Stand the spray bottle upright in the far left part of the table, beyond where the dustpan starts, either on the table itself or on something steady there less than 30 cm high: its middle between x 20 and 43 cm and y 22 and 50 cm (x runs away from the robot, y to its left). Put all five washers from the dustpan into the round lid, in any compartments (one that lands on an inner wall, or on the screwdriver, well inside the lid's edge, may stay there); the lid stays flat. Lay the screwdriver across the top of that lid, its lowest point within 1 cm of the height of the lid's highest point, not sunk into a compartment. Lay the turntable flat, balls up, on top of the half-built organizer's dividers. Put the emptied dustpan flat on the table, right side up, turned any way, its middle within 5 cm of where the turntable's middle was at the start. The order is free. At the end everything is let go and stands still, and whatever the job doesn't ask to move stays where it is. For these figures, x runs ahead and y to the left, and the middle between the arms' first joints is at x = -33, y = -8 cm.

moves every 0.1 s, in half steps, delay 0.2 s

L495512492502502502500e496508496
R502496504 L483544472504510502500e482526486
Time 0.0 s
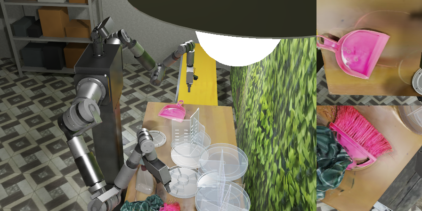C535 R506797517528596496553481418080e448787492 L551794728501600501491501400080e503775756

R502496504 L460588444509522505500e461550472
L433622419511532507500e441568456
L404640394509540509500e422580446
L375642375505546509500e405582438
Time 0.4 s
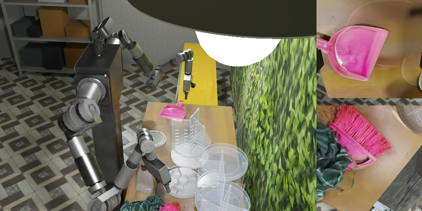C535 R506797517528596496553481418080e448787492 L544810717499600508477508403080e495783750

L356630363501550506500e388580434
L343608357494548505500e382570435
L344580363488544503500e385554440
L357550377484538504500e396540449
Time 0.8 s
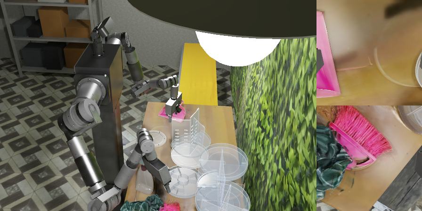C535 R506797517528596496553481418080e448787492 L516837689500599510445508417080e475798738

L387528404486528504500e419524461
L433512443490516501500e451512477
L473504479496506500500e481504492
L496502496
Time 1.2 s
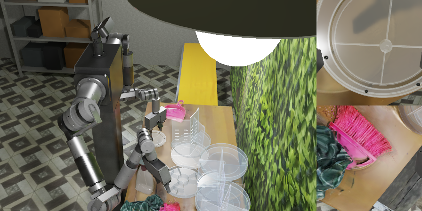C535 R506797517528596496553481418080e448787492 L493844670499600501428501430080e459804729

hold
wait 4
L500514500e497500508
L498540502500502500500e490502521
L494546505e487502524
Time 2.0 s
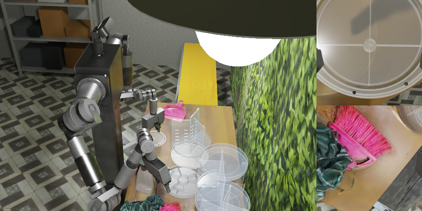C535 R506797517528596496553481418080e448787492 L493844668500600499428500431080e456805729

L495524507e491502513
L498506504
hold
hold
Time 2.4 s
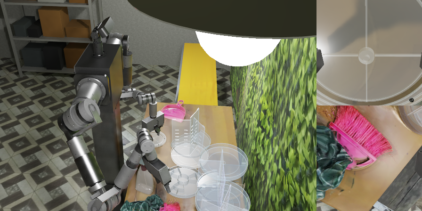C535 R506797517528596496553481418080e448787492 L492850668500600500427500431080e455805731

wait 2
L500502500500502500460
L500504500500502500460
L500504502500502500474e468506481
L500504500500502500489e459506476
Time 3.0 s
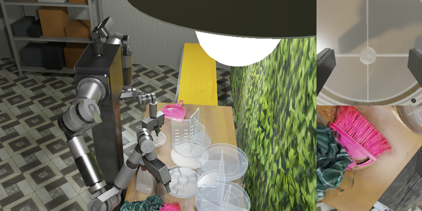C535 R506797517528596496553481418080e448787492 L492851669500600500427500432044e454805731

L493504495
L498504496
L500506498e476502487
L500504500e472502483
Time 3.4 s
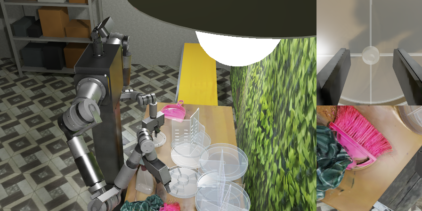C535 R506797517528596496553481418080e448787492 L492852669500600500426500432034e450806728

L494504497
L498504498
L500506500
L500506500e483502490
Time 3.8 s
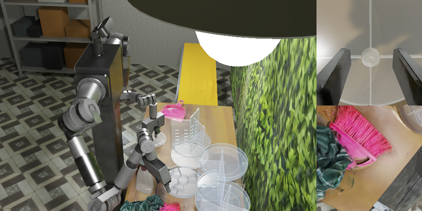C535 R506797517528596496553481418080e448787492 L492852669500600500426500432034e447806727

L500500500
L500500500
L502500500
L500496500
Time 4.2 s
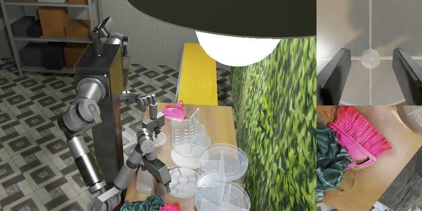C535 R506797517528596496553481418080e448787492 L493853669500600500426500432034e445806725

L500496500
hold
hold
hold
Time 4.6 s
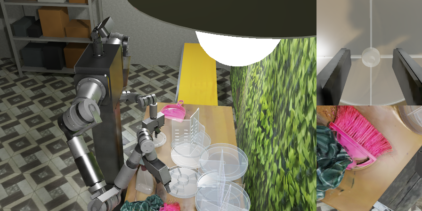C535 R506797517528596496553481418080e448787492 L492853669500600500426500432034e445806725

L500500498500500500466
L500500500500500500466
L500500500500500500486
L500500500500500500487
L500500500500500500487
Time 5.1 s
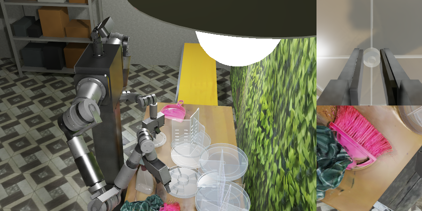C535 R506797517528596496553481418080e448787492 L492853669500600500426500432013e446806724

hold
L500474500
L502450498
L511426487
L518410480
L523404475
L525400473
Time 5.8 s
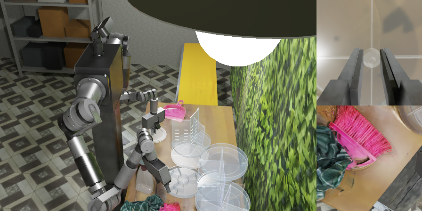C535 R506797517528596496553481418080e448787492 L493841670499600502426501433013e450805719

L525398473
L525398473
L525398473
L523398473e723416570
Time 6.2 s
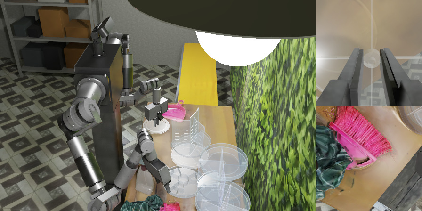C535 R506797517528596496553481418080e448787492 L498818665499600502426501433013e467798707

L534390498503502492490e705396552
L537386504505502491490e659388514
L530390495501502494490
L521392494
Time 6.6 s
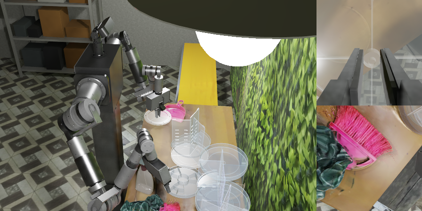C535 R506797517528596496553481418080e448787492 L500799661498600501427499432013e494784710

L515394490e583390485
L515394490e575388486
L513436494
L508480497
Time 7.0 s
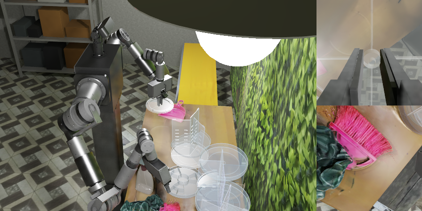C535 R506797517528596496553481418080e448787492 L503775660500600501427500432013e513764707

hold
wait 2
L526488479498498496490e516472502
L574460439495494489490e541420507
L590452438494492485490e545408507
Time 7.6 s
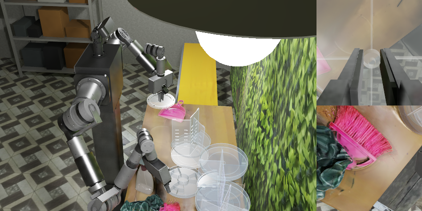C535 R506797517528596496553481418080e448787492 L504772658501600500426500432013e518756706

L551470474497494490490e523450506
L512492497
hold
hold
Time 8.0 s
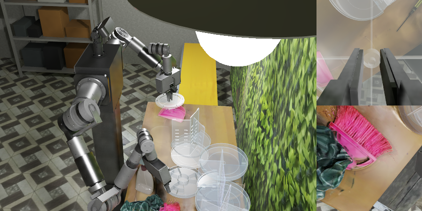C535 R506797517528596496553481418080e448787492 L516765649508600496429503430013e523744706

hold
L504500496e500498498
L512504483502502502490e502490496
L523508469503502506490e505480491
L536510458503502508490e505474487
L549514450505502506490e506468481
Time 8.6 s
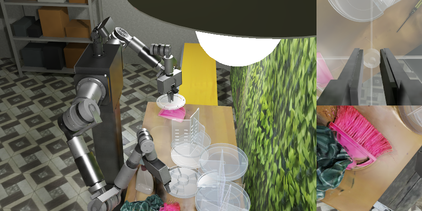C535 R506797517528596496553481418080e448787492 L519766645505600498428502430013e524742705

L558518447505500506490e506462479
L565520450503500506490e506462479
L570520460e504462481
L569518468502500502490e502464484
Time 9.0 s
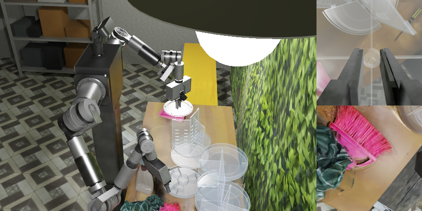C535 R506797517528596496553481418080e448787492 L529770635501600499427500431013e525736702

L562516477e502468484
L547512485e501476488
L529506493e499486494
L512502497e500494496
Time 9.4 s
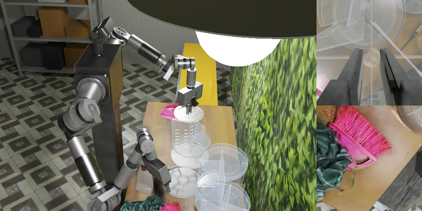C535 R506797517528596496553481418080e448787492 L544774629499600500427500432013e526729699

hold
hold
hold
hold
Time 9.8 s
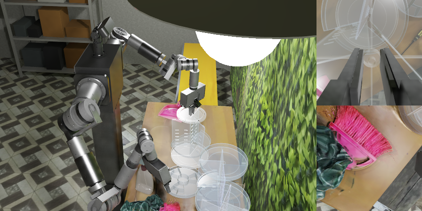C535 R506797517528596496553481418080e448787492 L545775628499600501427500432013e525728698

L504508498e500504500
L509528495e498512498
L509532495e498514498
L504518498e498508498
L500504500
hold
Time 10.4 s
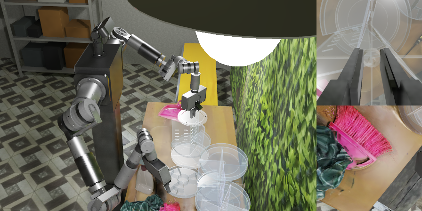C535 R506797517528596496553481418080e448787492 L547779627500600501427500432013e525729698

hold
hold
L500500500500500500514
L500500500500500498514
L500500500500500500505
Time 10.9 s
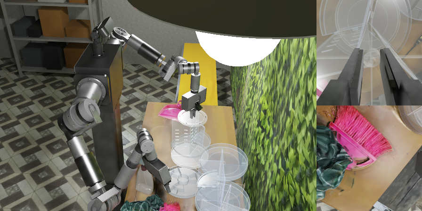C535 R506797517528596496553481418080e448787492 L547779627500600501427500432021e525730698

hold
hold
hold
L500488500500500498518
L500474500500500498518
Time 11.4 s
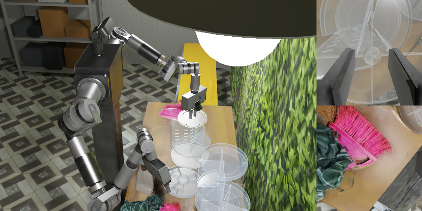C535 R506797517528596496553481418080e448787492 L547779627500600501427500432027e525730698

L488454499494500501517e495510492
L478440500488500501513e496520498
L465434496480502502514
L464428500478500502511
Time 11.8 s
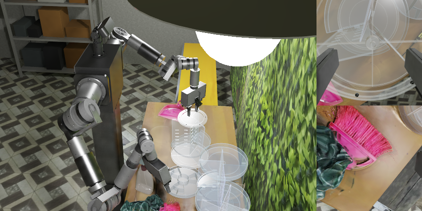C535 R506797517528596496553481418080e448787492 L545770628500600497427498432057e525730698

L464426504480500502514
L464426504480502502511
L482458500488500501500
L498490500
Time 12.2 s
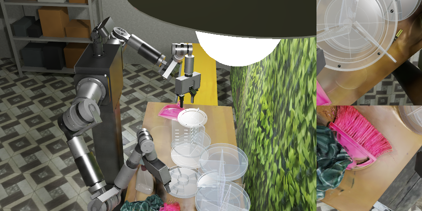C535 R506797517528596496553481418080e448787492 L536755628498598481427486434079e525731700

hold
hold
L488508499498508500500e501508508
L452526499492532503500e503526524
L404546509487558508500e501546546
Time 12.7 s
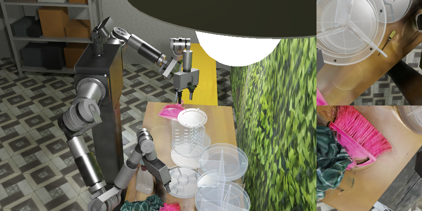C535 R506797517528596496553481418080e448787492 L535754627497598479426484435079e526733703

L360562526481576514500e499562564
L326568548480586520500e494572575
L307562572478586523500e489572578
L312546583479578525500e484566574
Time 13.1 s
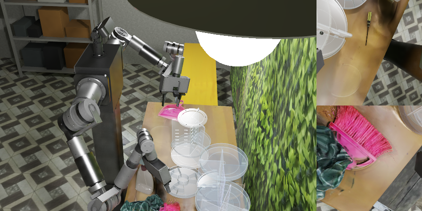C535 R506797517528596496553481418080e448787492 L505764632474593473405470488079e525742713

L344528582483560524500e485550560
L404514557490534515500e488532540
L466508524497512506500e496512515
L494502505
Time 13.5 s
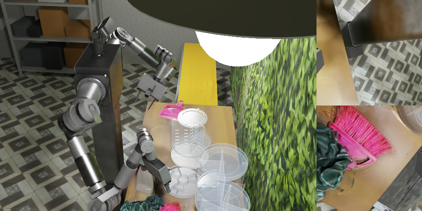C535 R506797517528596496553481418080e448787492 L473771647449583479417457535079e523752725

hold
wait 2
L497502494498500500500e498504498
L492502479491502505500e492516497
L485504457483502512500e481534496
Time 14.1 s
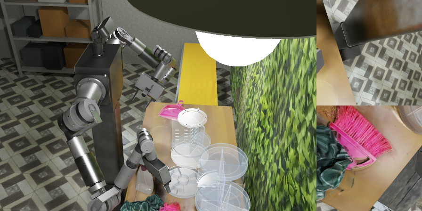C535 R506797517528596496553481418080e448787492 L472771647448583479417457536079e522754726

L479506436476500519500e469552493
L475506420466500522500e457568491
L478506408460496523500e445580492
L482506397454492523500e432586489
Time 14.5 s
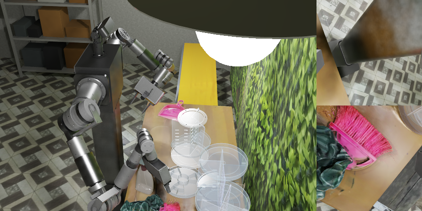C535 R506797517528596496553481418080e448787492 L469772636440573467422456545079e517762726

L490510390452490521500e420590489
L500516391452484519500e408590488
L510522392451478515500e396590489
L519532399453472511500e386582491
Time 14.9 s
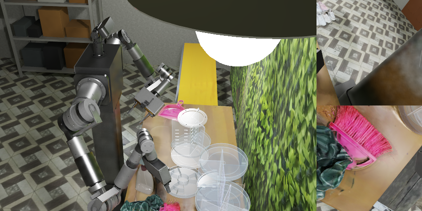C535 R506797517528596496553481418080e448787492 L467773610434542438425465556079e500782723

L526544409458466507500e378576491
L530558422466464502500e374566492
L529570434470462499500e372554492
L526580447477462496500e374544492
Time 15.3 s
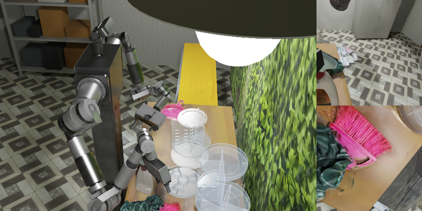C535 R506797517528596496553481418080e448787492 L474781590452516414413481545079e476797722

L520588462485464494500e380532491
L513586472491466493500e388522492
L506584483497468492500e399514495
L499576490499474492500e411508496
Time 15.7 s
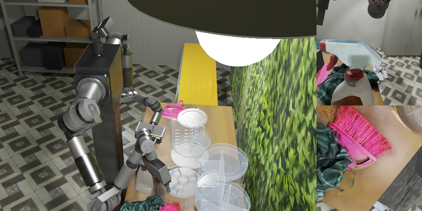C535 R506797517528596496553481418080e448787492 L481799580479506402402493520079e452805720

L494564497501480494500e429504494
L494546499502486496500e447500496
L494528499502492498500e472500497
L498510500e490500499
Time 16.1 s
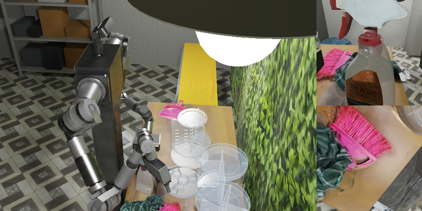C535 R506797517528596496553481418080e448787492 L481812579496507400400500504079e438806720

hold
hold
hold
hold
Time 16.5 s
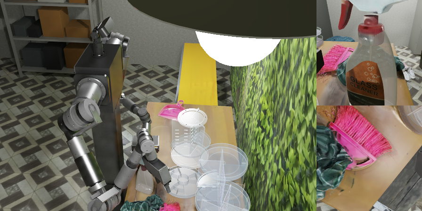C535 R506797517528596496553481418080e448787492 L481814579498507400400500502079e435806718

L499504476e506498481
L494508428e513490440
L490504394e516484412
L490494411e514482424
L495490458e506490463
L499494490
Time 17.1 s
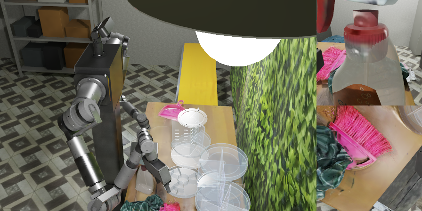C535 R506797517528596496553481418080e448787492 L479815562498507400400499502079e437804708

hold
hold
hold
L500500500500500500460
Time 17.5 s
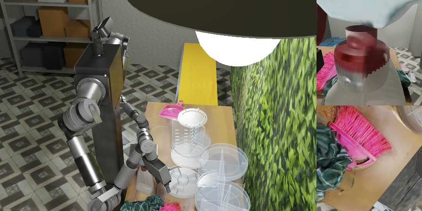C535 R506797517528596496553481418080e448787492 L479814561498507400400500502079e437803704

L500500500500500500460
L500500500500500500460
L500502500500500500460
L500500500500500500460
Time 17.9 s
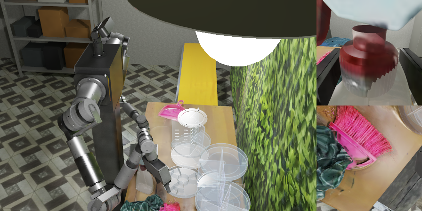C535 R506797517528596496553481418080e448787492 L479814561498507400400500502041e437803704

L502500500500500500460
L502500500500500500460
L501460510
L502418518498502502490
L503404530e494506519
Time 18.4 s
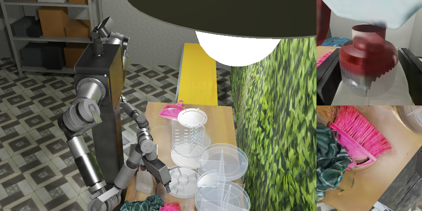C535 R506797517528596496553481418080e448787492 L479812562498508400400499502041e437804705

L507410542e497506525
L503414548
L505410548
L505446528
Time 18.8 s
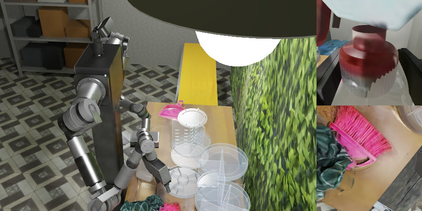C535 R506797517528596496553481418080e448787492 L480794568497507400400499503041e435804707

L503486506e509502509
Le511502509
hold
hold
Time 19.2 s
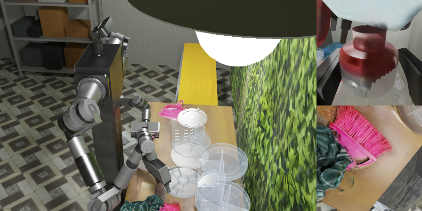C535 R506797517528596496553481418080e448787492 L481785573497506400400499503041e434804708

hold
L501506506502500502490e496500502
L505524524505502506490e495502513
L507546547507506511490e495504527
L510562571510508517490e494506537
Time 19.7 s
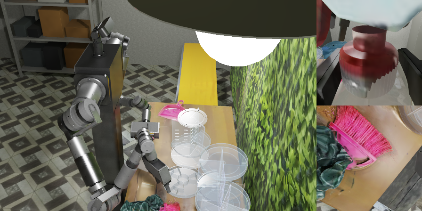C535 R506797517528596496553481418080e448787492 L481788575496508400400497504041e434805710

L510564593510508521490e491506547
L506560612508510521490e490506555
L502548627506514517490e489504560
L499532637502514516490e489502562
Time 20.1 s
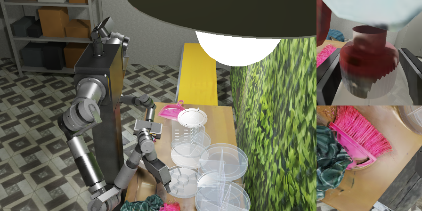C535 R506797517528596496553481418080e448787492 L481800594486513402402481512041e432806719

L494512644497514512490e487500566
L490498646495514507490e487498564
L486486640492514503490e487496560
L482478631492512499490e488494556
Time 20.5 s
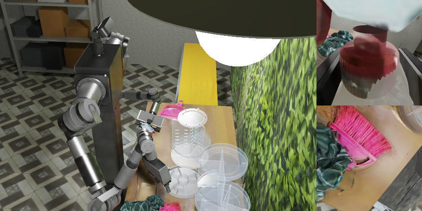C535 R506797517528596496553481418080e448787492 L479803625472509404407473525041e429806732

L481474615493510495490e489494547
L480476595493510493490e492494539
L485480568495506494490e495494529
L494490539498504496490e498496516
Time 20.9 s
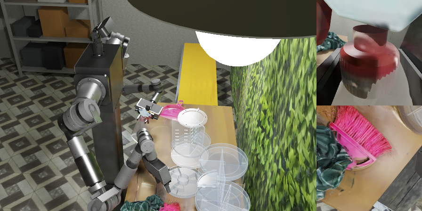C535 R506797517528596496553481418080e448787492 L474797649463503407409478535041e427805741

L498498514e501498506
hold
hold
hold
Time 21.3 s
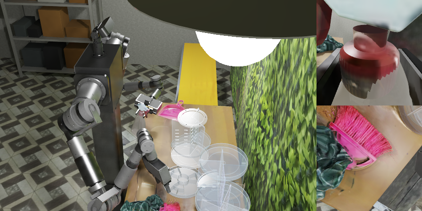C535 R506797517528596496553481418080e448787492 L473795654461503408409480537041e427804745

hold
L514502502500496500490e505500508
L551510506496490500490e523498524
L598520515494480499490e547494545
L650532531496468498490e565488563
L697542556498458496490e581480577
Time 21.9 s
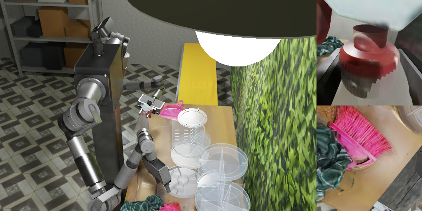C535 R506797517528596496553481418080e448787492 L481796655467500405407481532041e430804748

L735550588503446494490e590470585
L761548624507438491490e590458587
L765540660513436489490e588450583
L750528683517436488490e577446576
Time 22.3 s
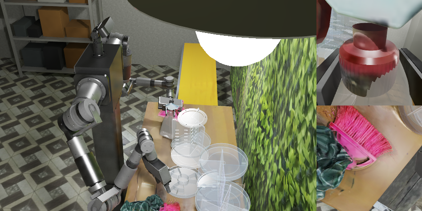C535 R506797517528596496553481418080e448787492 L533806673509499400401486491041e448798765

L714510683517440486490e562448566
L656502658513454490490e544458549
L588498601508474495490e527472529
L533498541504490498490e509488511
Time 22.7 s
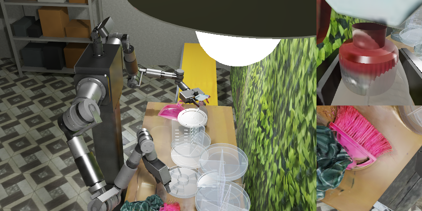C535 R506797517528596496553481418080e448787492 L575810705548505412412496452041e461790777

L505498508
hold
hold
hold
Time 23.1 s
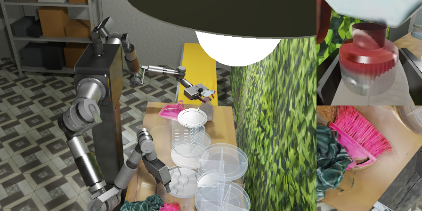C535 R506797517528596496553481418080e448787492 L583810714555507417417499445041e464787780

hold
L500512500e504502496
L502532500e508506485
L502536500e508508483
L502516498e503506490
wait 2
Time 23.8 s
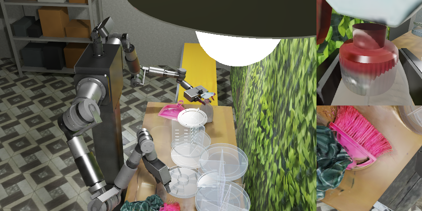C535 R506797517528596496553481418080e448787492 L583814715555506417417499445041e465787779

hold
hold
L498502500502500500531
L498502500502500500531
L498502498500500500522
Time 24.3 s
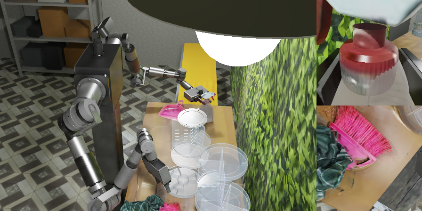C535 R506797517528596496553481418080e448787492 L583814714555507417417500445049e465788778

hold
hold
hold
L495498511
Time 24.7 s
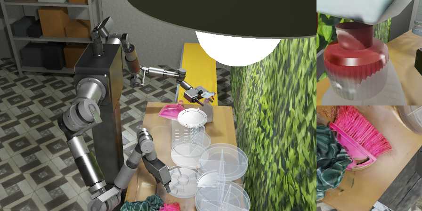C535 R506797517528596496553481418080e448787492 L583815714555507417417500445071e464788778

L488498519
L485500524
L483500524
L485500524
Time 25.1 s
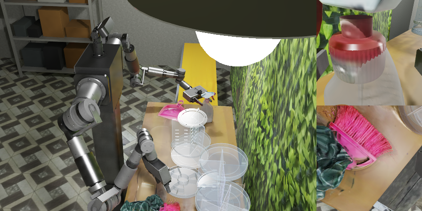C535 R506797517528596496553481418080e448787492 L581816717555507417417499445071e463788780

L485500524
L485498524502500502500
L490470535507508505500
L493442547513514507500
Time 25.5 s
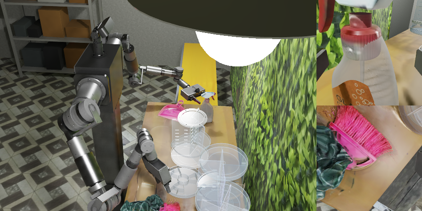C535 R506797517528596496553481418080e448787492 L578815722555507417417499445071e461786783

L506422550517516506500
L511414547519518506500
L515410547519520506500
L517408546519520506500
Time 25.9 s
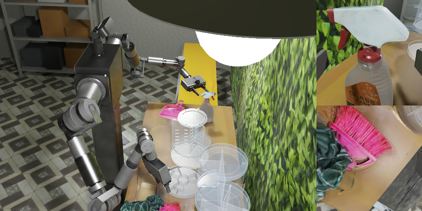C535 R506797517528596496553481418080e448787492 L577801731544519412411498455071e466773795

L515444528512508501500
L509480509
hold
hold
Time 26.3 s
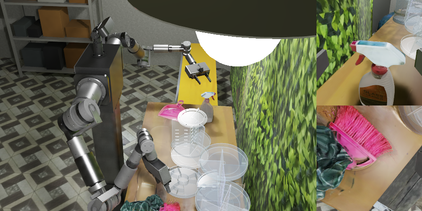C535 R506797517528596496553481418080e448787492 L579789738536528411407500462071e473761802

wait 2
L496516502506504499500e508498497
L481562506522516498500e517496494
L461612514538530494500e531492490
L441642531547542493500e541490485
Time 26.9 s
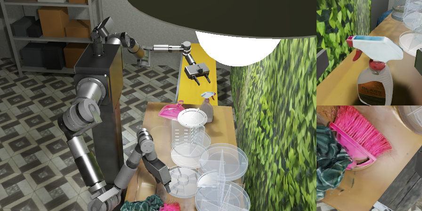C535 R506797517528596496553481418080e448787492 L577796738531535412405504468071e475760802

L421652551554554494500e546488483
L408644573552562500500e550484480
L405616589547562505500e550482480
L416580594539556508500e542482483
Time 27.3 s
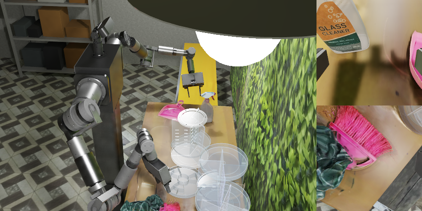C535 R506797517528596496553481418080e448787492 L558829750498567426402512513071e483758799

L433548582529546509500e533484486
L461522551517526506500e521490490
L488506517506508503500e508496495
hold
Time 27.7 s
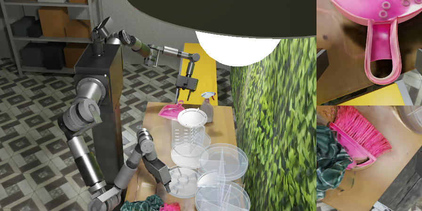C535 R506797517528596496553481418080e448787492 L544840766474580447411501545071e490755796

hold
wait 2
L493518491e498510496
L481554474e489528489
L475562471e487532487
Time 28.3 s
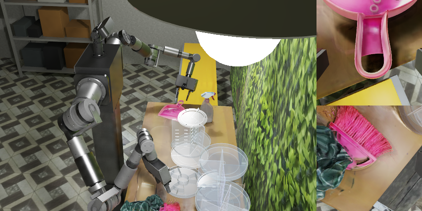C535 R506797517528596496553481418080e448787492 L543842767472581449412499547071e491755796

L482532484e493518493
L494508497
hold
hold
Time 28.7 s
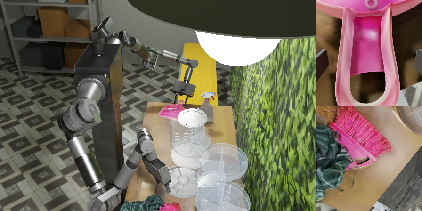C535 R506797517528596496553481418080e448787492 L540850763472581449412499547071e489759794

hold
L500500500500502500460
L500500500500502500460
L500500498500500500460
L500500500500500500462
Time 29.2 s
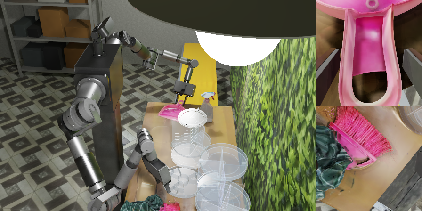C535 R506797517528596496553481418080e448787492 L540850763472581449412499548038e489759794

L500500502500500500463
L500500500500500500463
hold
L499454488500496500490
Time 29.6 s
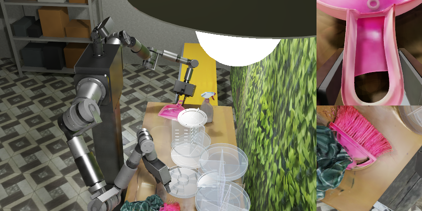C535 R506797517528596496553481418080e448787492 L540850763472581449412499548038e488759795

L498410478498492500490
L493400473500486498490
L492404463502480500490
L489404459502482500490
L491404457500482498490
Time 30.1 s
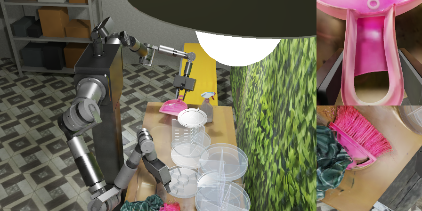C535 R506797517528596496553481418080e448787492 L540830755477580445407499537038e481754803

L494446479500490498490
L496488500
hold
hold
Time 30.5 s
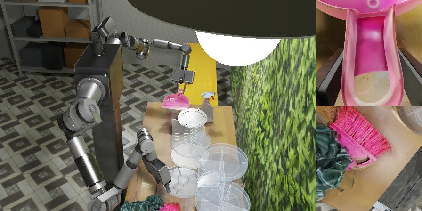C535 R506797517528596496553481418080e448787492 L539818749483581443404500529038e475749809

hold
L490514483502502502490e504508496
L465550438509508505490e508530483
L432584375511514507490e514556464
L401590316507520505490e516576448
L376570276498524502490e515586436
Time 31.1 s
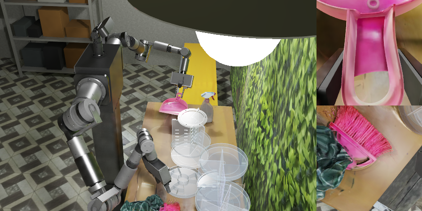C535 R506797517528596496553481418080e448787492 L532828737479584450406495532038e477755805

L362530258488524497490e510586428
L362490272479520496490e504578431
L379462314475514497490e500562442
L421462384482508498490e498538464
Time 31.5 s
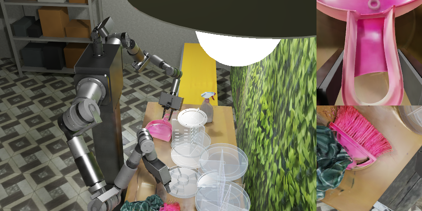C535 R506797517528596496553481418080e448787492 L506836690473582449411499546037e479770793

L467482455492504501490e498516484
L493496491
hold
hold
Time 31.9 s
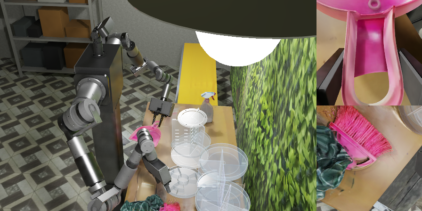C535 R506797517528596496553481418080e448787492 L496831675471577444413504549037e478777787

hold
L499504490500498500490e497508494
L494514464498492504490e489528475
L484522431497484508490e478552448
L474526396495476511490e467572423
L465522369494470515490e454582398
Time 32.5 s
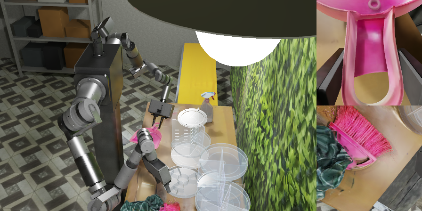C535 R506797517528596496553481418080e448787492 L496834668474577441409501542037e475783780

L461510349492468519490e442584380
L462494337488464519490e435576366
L463476333486462520490e427564365
L464462343486462522490e427548365
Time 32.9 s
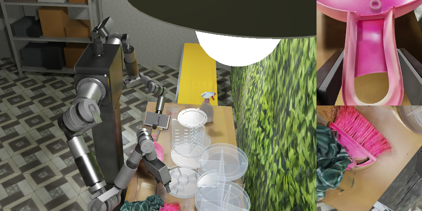C535 R506797517528596496553481418080e448787492 L490837639482571432402492517037e465797758

L474450358486464520490e430532375
L483446383486470516490e440520392
L488452413489478513490e455510419
L492470449493488509490e472504451
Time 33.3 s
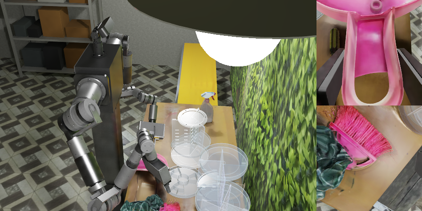C535 R506797517528596496553481418080e448787492 L486828610493563423403478491037e452805735

L498486478496496502490e488500481
L498498496
L498500500
hold
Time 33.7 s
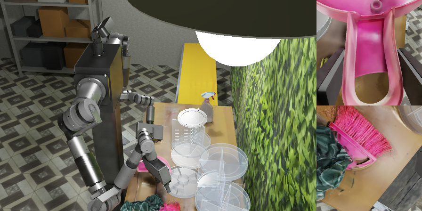C535 R506797517528596496553481418080e448787492 L485825603495561421404475486037e447806726

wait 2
L509508487500492504490e494500487
L529524454501476510490e483498458
L543538421502462514490e472496427
L542538405500458514490e468490409
L526528413497466512490e471486417
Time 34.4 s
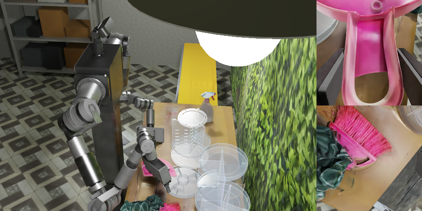C535 R506797517528596496553481418080e448787492 L492830595506562422410469469037e444806719

L511512438497480508490e479488442
L501502474498494504490e493494475
L499500494
hold
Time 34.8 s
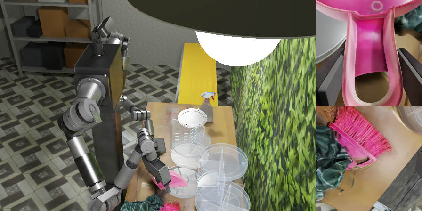C535 R506797517528596496553481418080e448787492 L495834582515561423419463455037e440804707

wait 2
L501490492493492509490
L502482486484486520490
L501484488484488522490
L503488492486490518490e503502510
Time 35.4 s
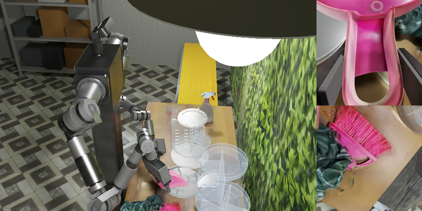C535 R506797517528596496553481418080e448787492 L496833581515559421422457454037e439804706

L503490492486490516490e508504515
L504494496489492513490
L504494496489494511490
L502494496489494509490
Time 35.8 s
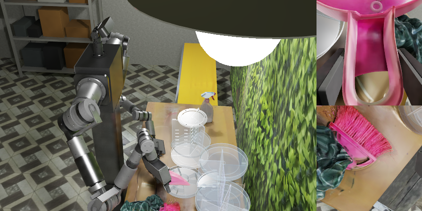C535 R506797517528596496553481418080e448787492 L496829578514551415433442454037e438804706

L502496498493494507490
L502498500493494507490e512504517
L502496498493496509490e518504518
L500500502499498506490
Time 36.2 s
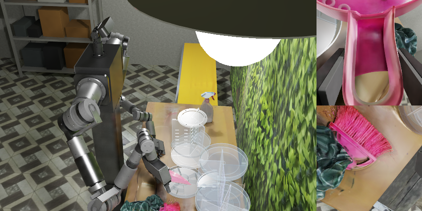C535 R506797517528596496553481418080e448787492 L497827577515546412440434455037e437804707

L502494502501498506490
L498490500501500508490e514500502
L500482500502498516490e522498496
L502476502504498522490
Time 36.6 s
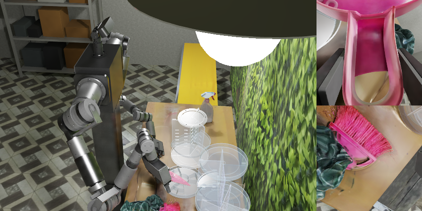C535 R506797517528596496553481418080e448787492 L497828578513546412445430455037e439804708

L504460500505496524490
L506448497505494528490
L508444495503494528490e548490479
L511444493503494528490e561490487
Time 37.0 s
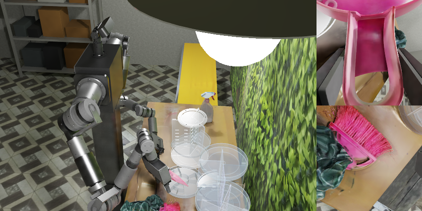C535 R506797517528596496553481418080e448787492 L496821579505553415462422450038e444803704

L514450496505494526490
L513454494505492526490
L515454488505492524490e561482483
L517456486506492521490e576480492
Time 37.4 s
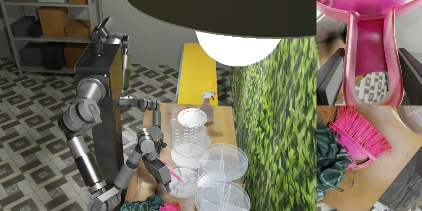C535 R506797517528596496553481418080e448787492 L498811578498556417483418445038e453800699

L521466492510494517490
L519464490508494519490
L521462486508492521490e580468491
L525468487508492521490e590462498
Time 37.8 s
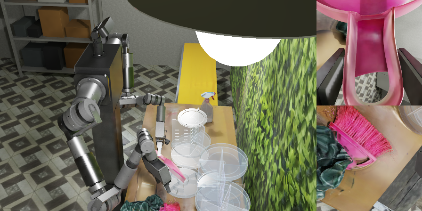C535 R506797517528596496553481418080e448787492 L500804576494560420499420440038e464796695

L529470489508494519490
L529476489510494519490
L523478489506494513490e565464503
L522484496503496508490e556472512
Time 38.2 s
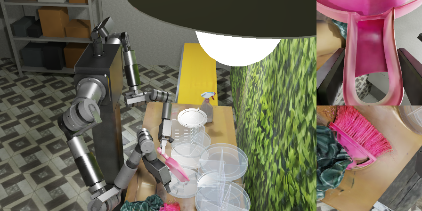C535 R506797517528596496553481418080e448787492 L505797573486564424519427435038e479788692

L520492500503498510490
L520490498503498510490
L514492496503498508490e539476510
L508494495e542476519
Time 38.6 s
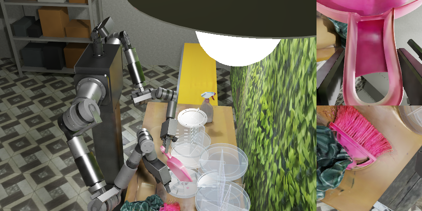C535 R506797517528596496553481418080e448787492 L508795572483564425525429434038e488783693

L510500503502500502490
L508498501
L506498499500498502490
L504498500500498504490e526484513
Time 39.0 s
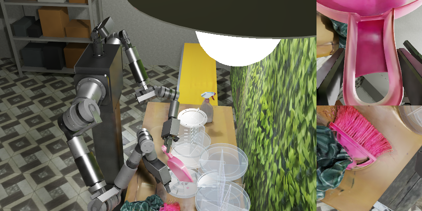C535 R506797517528596496553481418080e448787492 L510793571481564425528431434038e494778694

L504498500e530482515
L510502503
L506500499502498502490
L504498500
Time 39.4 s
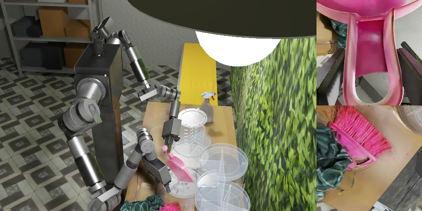C535 R506797517528596496553481418080e448787492 L510793570480564425530431434038e498776695

L504498500500500502490e517488506
L504498500500500504490e519486506
L508500501
L506498499502498502490
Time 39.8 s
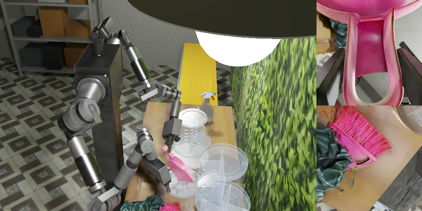C535 R506797517528596496553481418080e448787492 L511792570479563426532433434038e499775696

L504498500
hold
hold
hold
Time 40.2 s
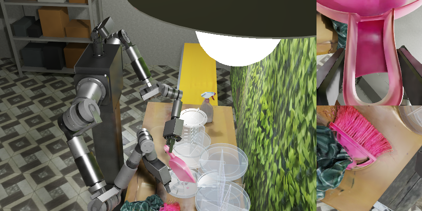C535 R506797517528596496553481418080e448787492 L512793571480564426534434433038e500774696

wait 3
L498500498498502500490e498502500
L490498499496504500490e492508501
L480496500492508497490e482520502
L470494501485512496490e470530505
L462492502481514494490e460538506
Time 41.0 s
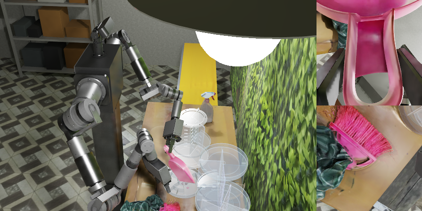C535 R506797517528596496553481418080e448787492 L510793571478563425531432434038e498776696

L458490505479516492490e453542507
L455488507475516491490e444546506
L455486511473516489490e435550509
L453484515470514487490e427550510
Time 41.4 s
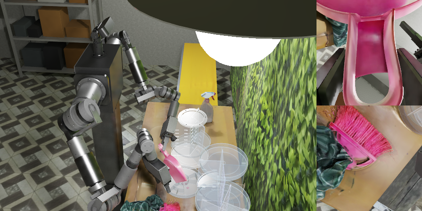C535 R506797517528596496553481418080e448787492 L502790571472552419517420443038e489784698

L458482519468512485490e419550511
L463484526468510483490e415546512
L467484530468506481490e409542514
L472486533470502479490e405538515
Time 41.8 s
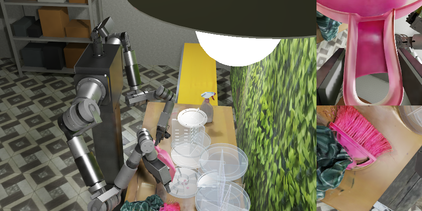C535 R506797517528596496553481418080e448787492 L494786576469536412501407463038e473794700

L476488537471498479490e403532513
L480490540471496479490e401526513
L483494544475494479490e403520515
L487498546479492478490e409514512
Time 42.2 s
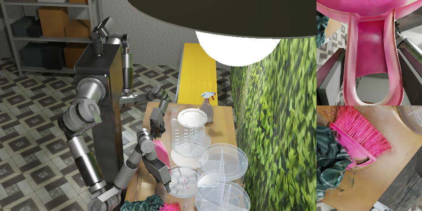C535 R506797517528596496553481418080e448787492 L489782583474520405482403485037e454801703

L489498546481490478490e413510512
L491500543484490480490e421506511
L490504539488492483490e431502510
L494504533492490485490e441498509
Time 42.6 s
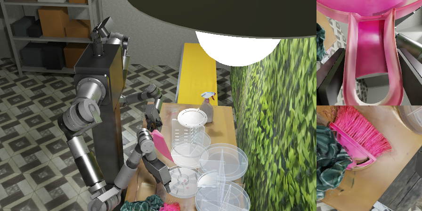C535 R506797517528596496553481418080e448787492 L487781593483510402465406497037e436803705

L495504527492492487490e451498508
L494504521495496492490e464498504
L497502512498496496490e480498502
L498500504e490500501
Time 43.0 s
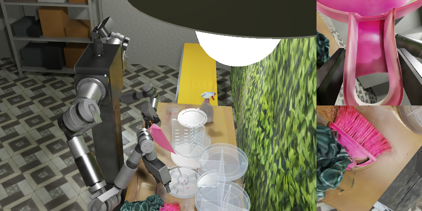C535 R506797517528596496553481418080e448787492 L486782599489506401456410499037e426803706

hold
hold
hold
hold
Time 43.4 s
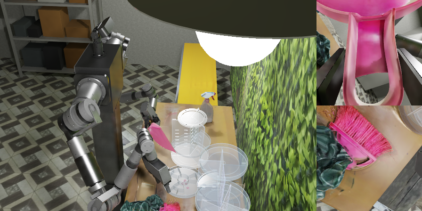C535 R506797517528596496553481418080e448787492 L486782599490505401456410500037e425803707

L498504502502502496490e507502505
L491518507505506487490e516506520
L485538514507512477490e529512541
L481560524513518468490e543516560
L480578538516522460490e555516578
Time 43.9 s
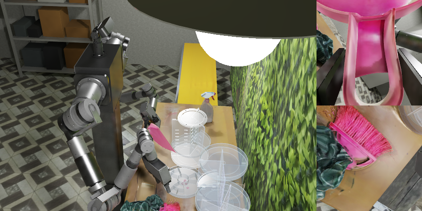C535 R506797517528596496553481418080e448787492 L484785601486509401447415500037e428804712

L482592552517526454490e567512595
L490608572521530449490e578506608
L502616590522534447490e588494617
L516618609522536447490e592482623
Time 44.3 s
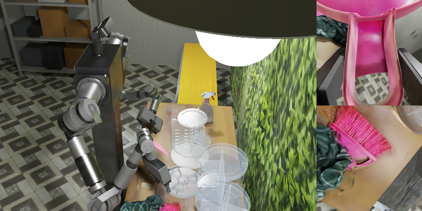C535 R506797517528596496553481418080e448787492 L480803611474527407421439504037e441806730

L532614625524536447490e592468625
L546608640524534449490e590454623
L557596651523536453490e586442621
L564582658524534459490e581432612
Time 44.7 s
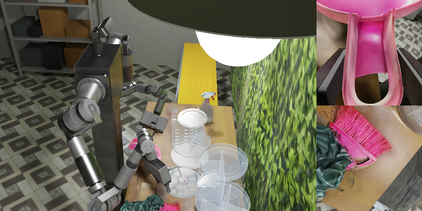C535 R506797517528596496553481418080e448787492 L485827635466553422406473522037e459800754

L570564655522530463490e570428601
L567548647521526470490e558426590
L563534634519522474490e547430575
L553522613516518480490e535440559
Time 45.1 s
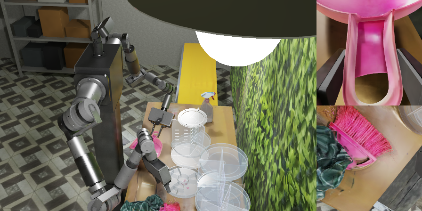C535 R506797517528596496553481418080e448787492 L497841667467572440410494543037e473787774

L540512584511512487490e525454542
L524506550507508491490e513472525
L510502519e507490507
L502500504
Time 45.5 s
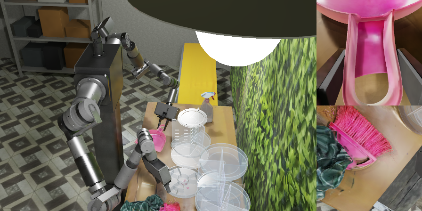C535 R506797517528596496553481418080e448787492 L505844684469580449414500551037e479778784

hold
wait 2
L500508500e498502498
L500526500e495508494
L500530500e493510493
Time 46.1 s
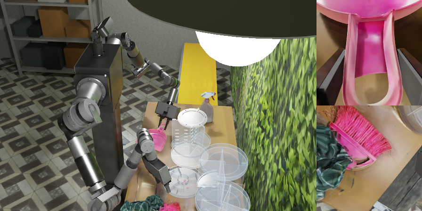C535 R506797517528596496553481418080e448787492 L506845685469581450415500552037e480777785

L498514498e496506496
hold
hold
hold
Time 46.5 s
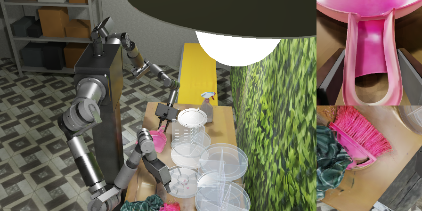C535 R506797517528596496553481418080e448787492 L506849685469581450415500552037e479778784

hold
L500500500500498500519
L500500500500498502519
L500500500500500502512
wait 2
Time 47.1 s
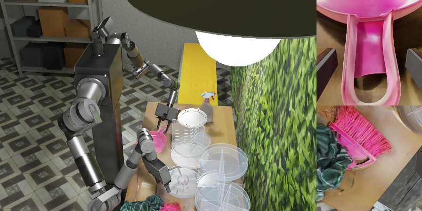C535 R506797517528596496553481418080e448787492 L506849685469581450415499552056e479778784

hold
L500462502
L502422502
L506446501
L504486502
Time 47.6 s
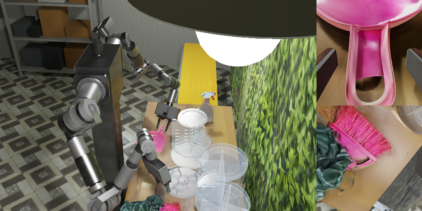C535 R506797517528596496553481418080e448787492 L505841685469581450414499552056e480777785

hold
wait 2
R504508514500496502500e503504508
R512532549501482508500e509512529
R519560597504464514500e518524556
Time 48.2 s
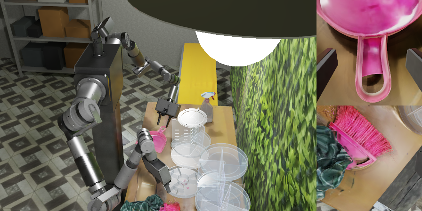C535 R506797518528596496554481418080e449788493 L506839685469581450415500552056e481775786

R518582643504448520500e523530582
R508596676502436522500e527530602
R496602700498428520500e527528614
R479602708496424519500e525522620
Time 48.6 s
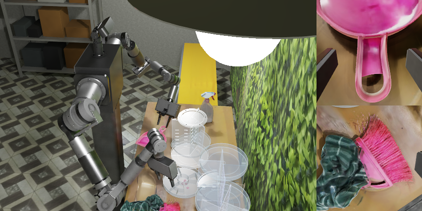C535 R510814545514599505582491444080e453793509 L506839685469581450415500552056e481775786

R464594701494424515500e519514619
R456580678491428509500e514508609
R452564650491438505500e508502594
R460546611492452503500e506500572
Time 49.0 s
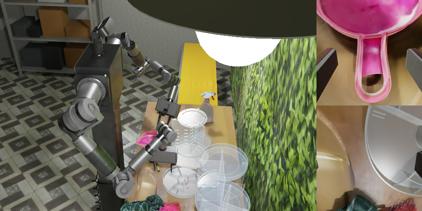C535 R504835586501600503600499498080e456796530 L506839685469581450415500552056e481775786

R475524565496470500500e503498544
R491508525498490500500e502498516
R498502504
hold
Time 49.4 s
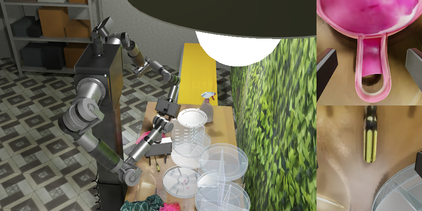C535 R498842601499600500598501521080e457797541 L506839685469581450415500552056e481775786

hold
hold
R500508504500502500460
R501516506500504500460
R501518506500504500475
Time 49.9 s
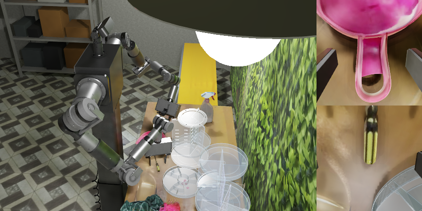C535 R499842601499600499598501521070e458797542 L506839685469581450415500552056e481775786

R500520504500504500490
R498524502500502500495
R498526500
R498526500
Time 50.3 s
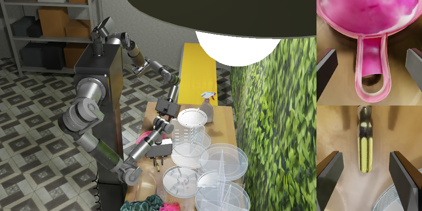C535 R500846602500600500598500518036e456797542 L506839685469581450415500552056e481775786

R498526498
R498520498
R498514498
R500508500500500500465
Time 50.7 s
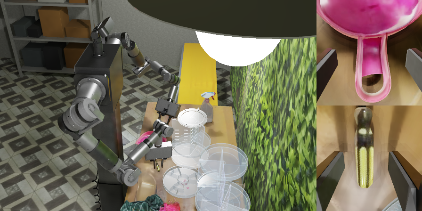C535 R499851602500600500598500518036e455798542 L506839685469581450415500552056e481775786

R500502500500500500465
R498500498500500500486
R498500500500500500486
R500502500500500500486
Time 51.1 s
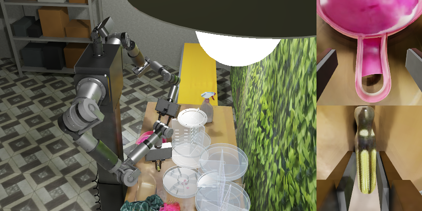C535 R499852602500600500598500518015e455798542 L506839685469581450415500552056e481775786

hold
R500464498
R500428500
R504416504
R504416504
R504452504
R506486503
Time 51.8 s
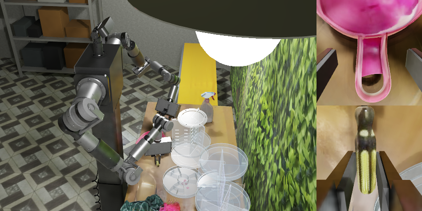C535 R498837601499600499598501518015e458796543 L506839685469581450415500552056e481775786

hold
hold
R516496478504498500490e502500480
R546482422512492497490e504500429
R569466378515488492490e504496391
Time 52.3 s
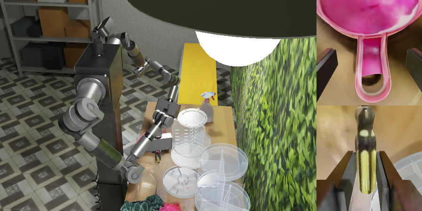C535 R500834601500600501598500519015e460795540 L506839685469581450415500552056e481775786

R558470391509494491490e502492407
R528486443503500494490e501496454
R506498485
hold
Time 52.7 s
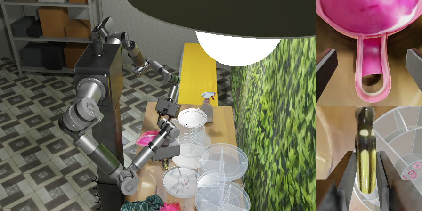C535 R510829582504600509597494525015e461794527 L506839685469581450415500552056e481775786

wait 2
R512504497498496500490e510494499
R539516490494482503490e532482494
R572526480490468503490e553466490
R595528465488462503490e567454484
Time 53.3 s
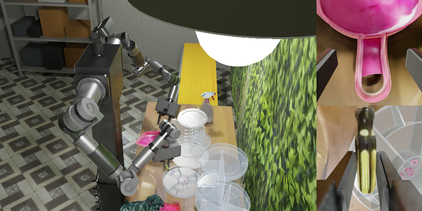C535 R513831581503600508595495532015e464792525 L506839685469581450415500552056e481775786

R599524453488464503490e566450483
R589518450490472501490e555454484
R558508463494484501490e535468490
R524502483496494500490e516486496
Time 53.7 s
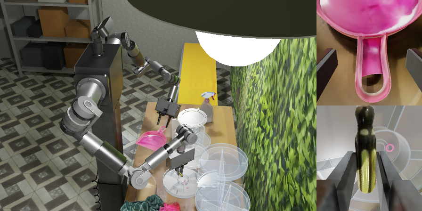C535 R533836573499600501582500557015e475784523 L506839685469581450415500552056e481775786

R506500497
hold
hold
hold
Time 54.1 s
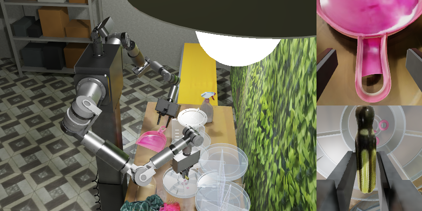C535 R536837571499600499581501559015e478781522 L506839685469581450415500552056e481775786

R502510500e498502500
R508532499e494506501
R506536499e492506503
R500518498e496504500
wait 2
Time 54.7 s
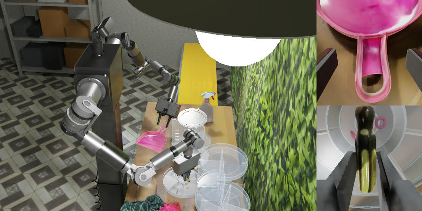C535 R537841571500600499581501559015e478782522 L506839685469581450415500552056e481775786

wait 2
R500500500500498500518
R500500500500498500518
R500500500500500500509
hold
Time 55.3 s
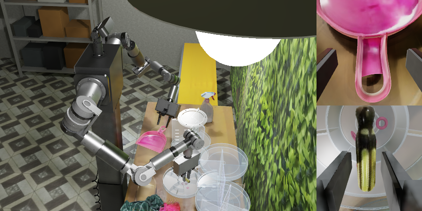C535 R537842571500600499580501560032e478782522 L506839685469581450415500552056e481775786

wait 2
R500476500500500500507
R500454500502498500507
R499432508502498498508
R493418513500500498506
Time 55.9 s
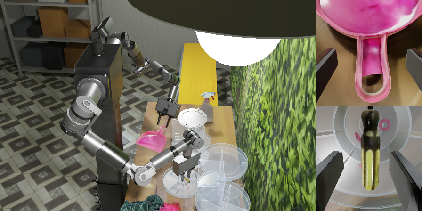C535 R536839571499600499580502560038e478781522 L506839685469581450415500552056e481775786

R492410519500500498507
R490406521500500498506
R498444514e513490523
R505484508e500502514
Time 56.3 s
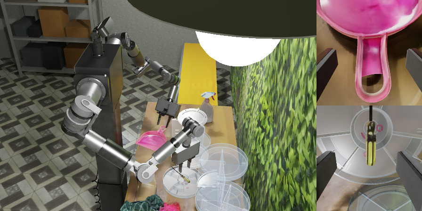C535 R534819574499600499580502560050e483777524 L506839685469581450415500552056e481775786

R499500506
hold
hold
hold
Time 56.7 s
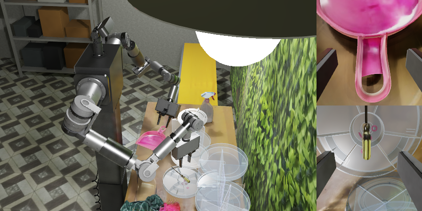C535 R535817575500600499580500560050e484776526 L506839685469581450415500552056e481775786

hold
hold
hold
hold
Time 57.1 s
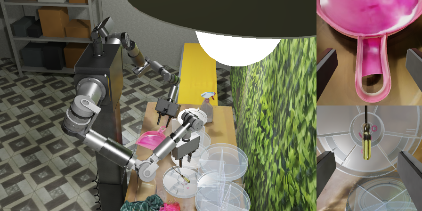C535 R535817575500600499580500560050e484776526 L506839685469581450415500552056e481775786

hold
hold
hold
hold
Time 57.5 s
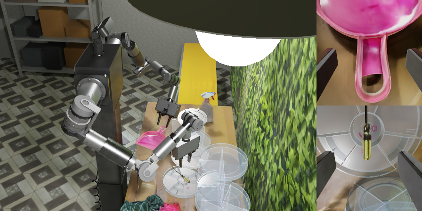C535 R535817575500600499580500560050e484776526 L506839685469581450415500552056e481775786

hold
hold
hold
hold
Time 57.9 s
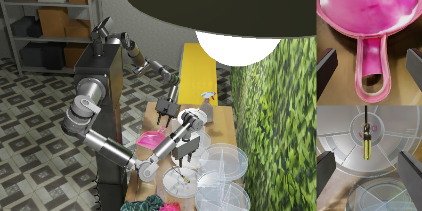C535 R535817575500600499580500560050e484776526 L506839685469581450415500552056e481775786

done
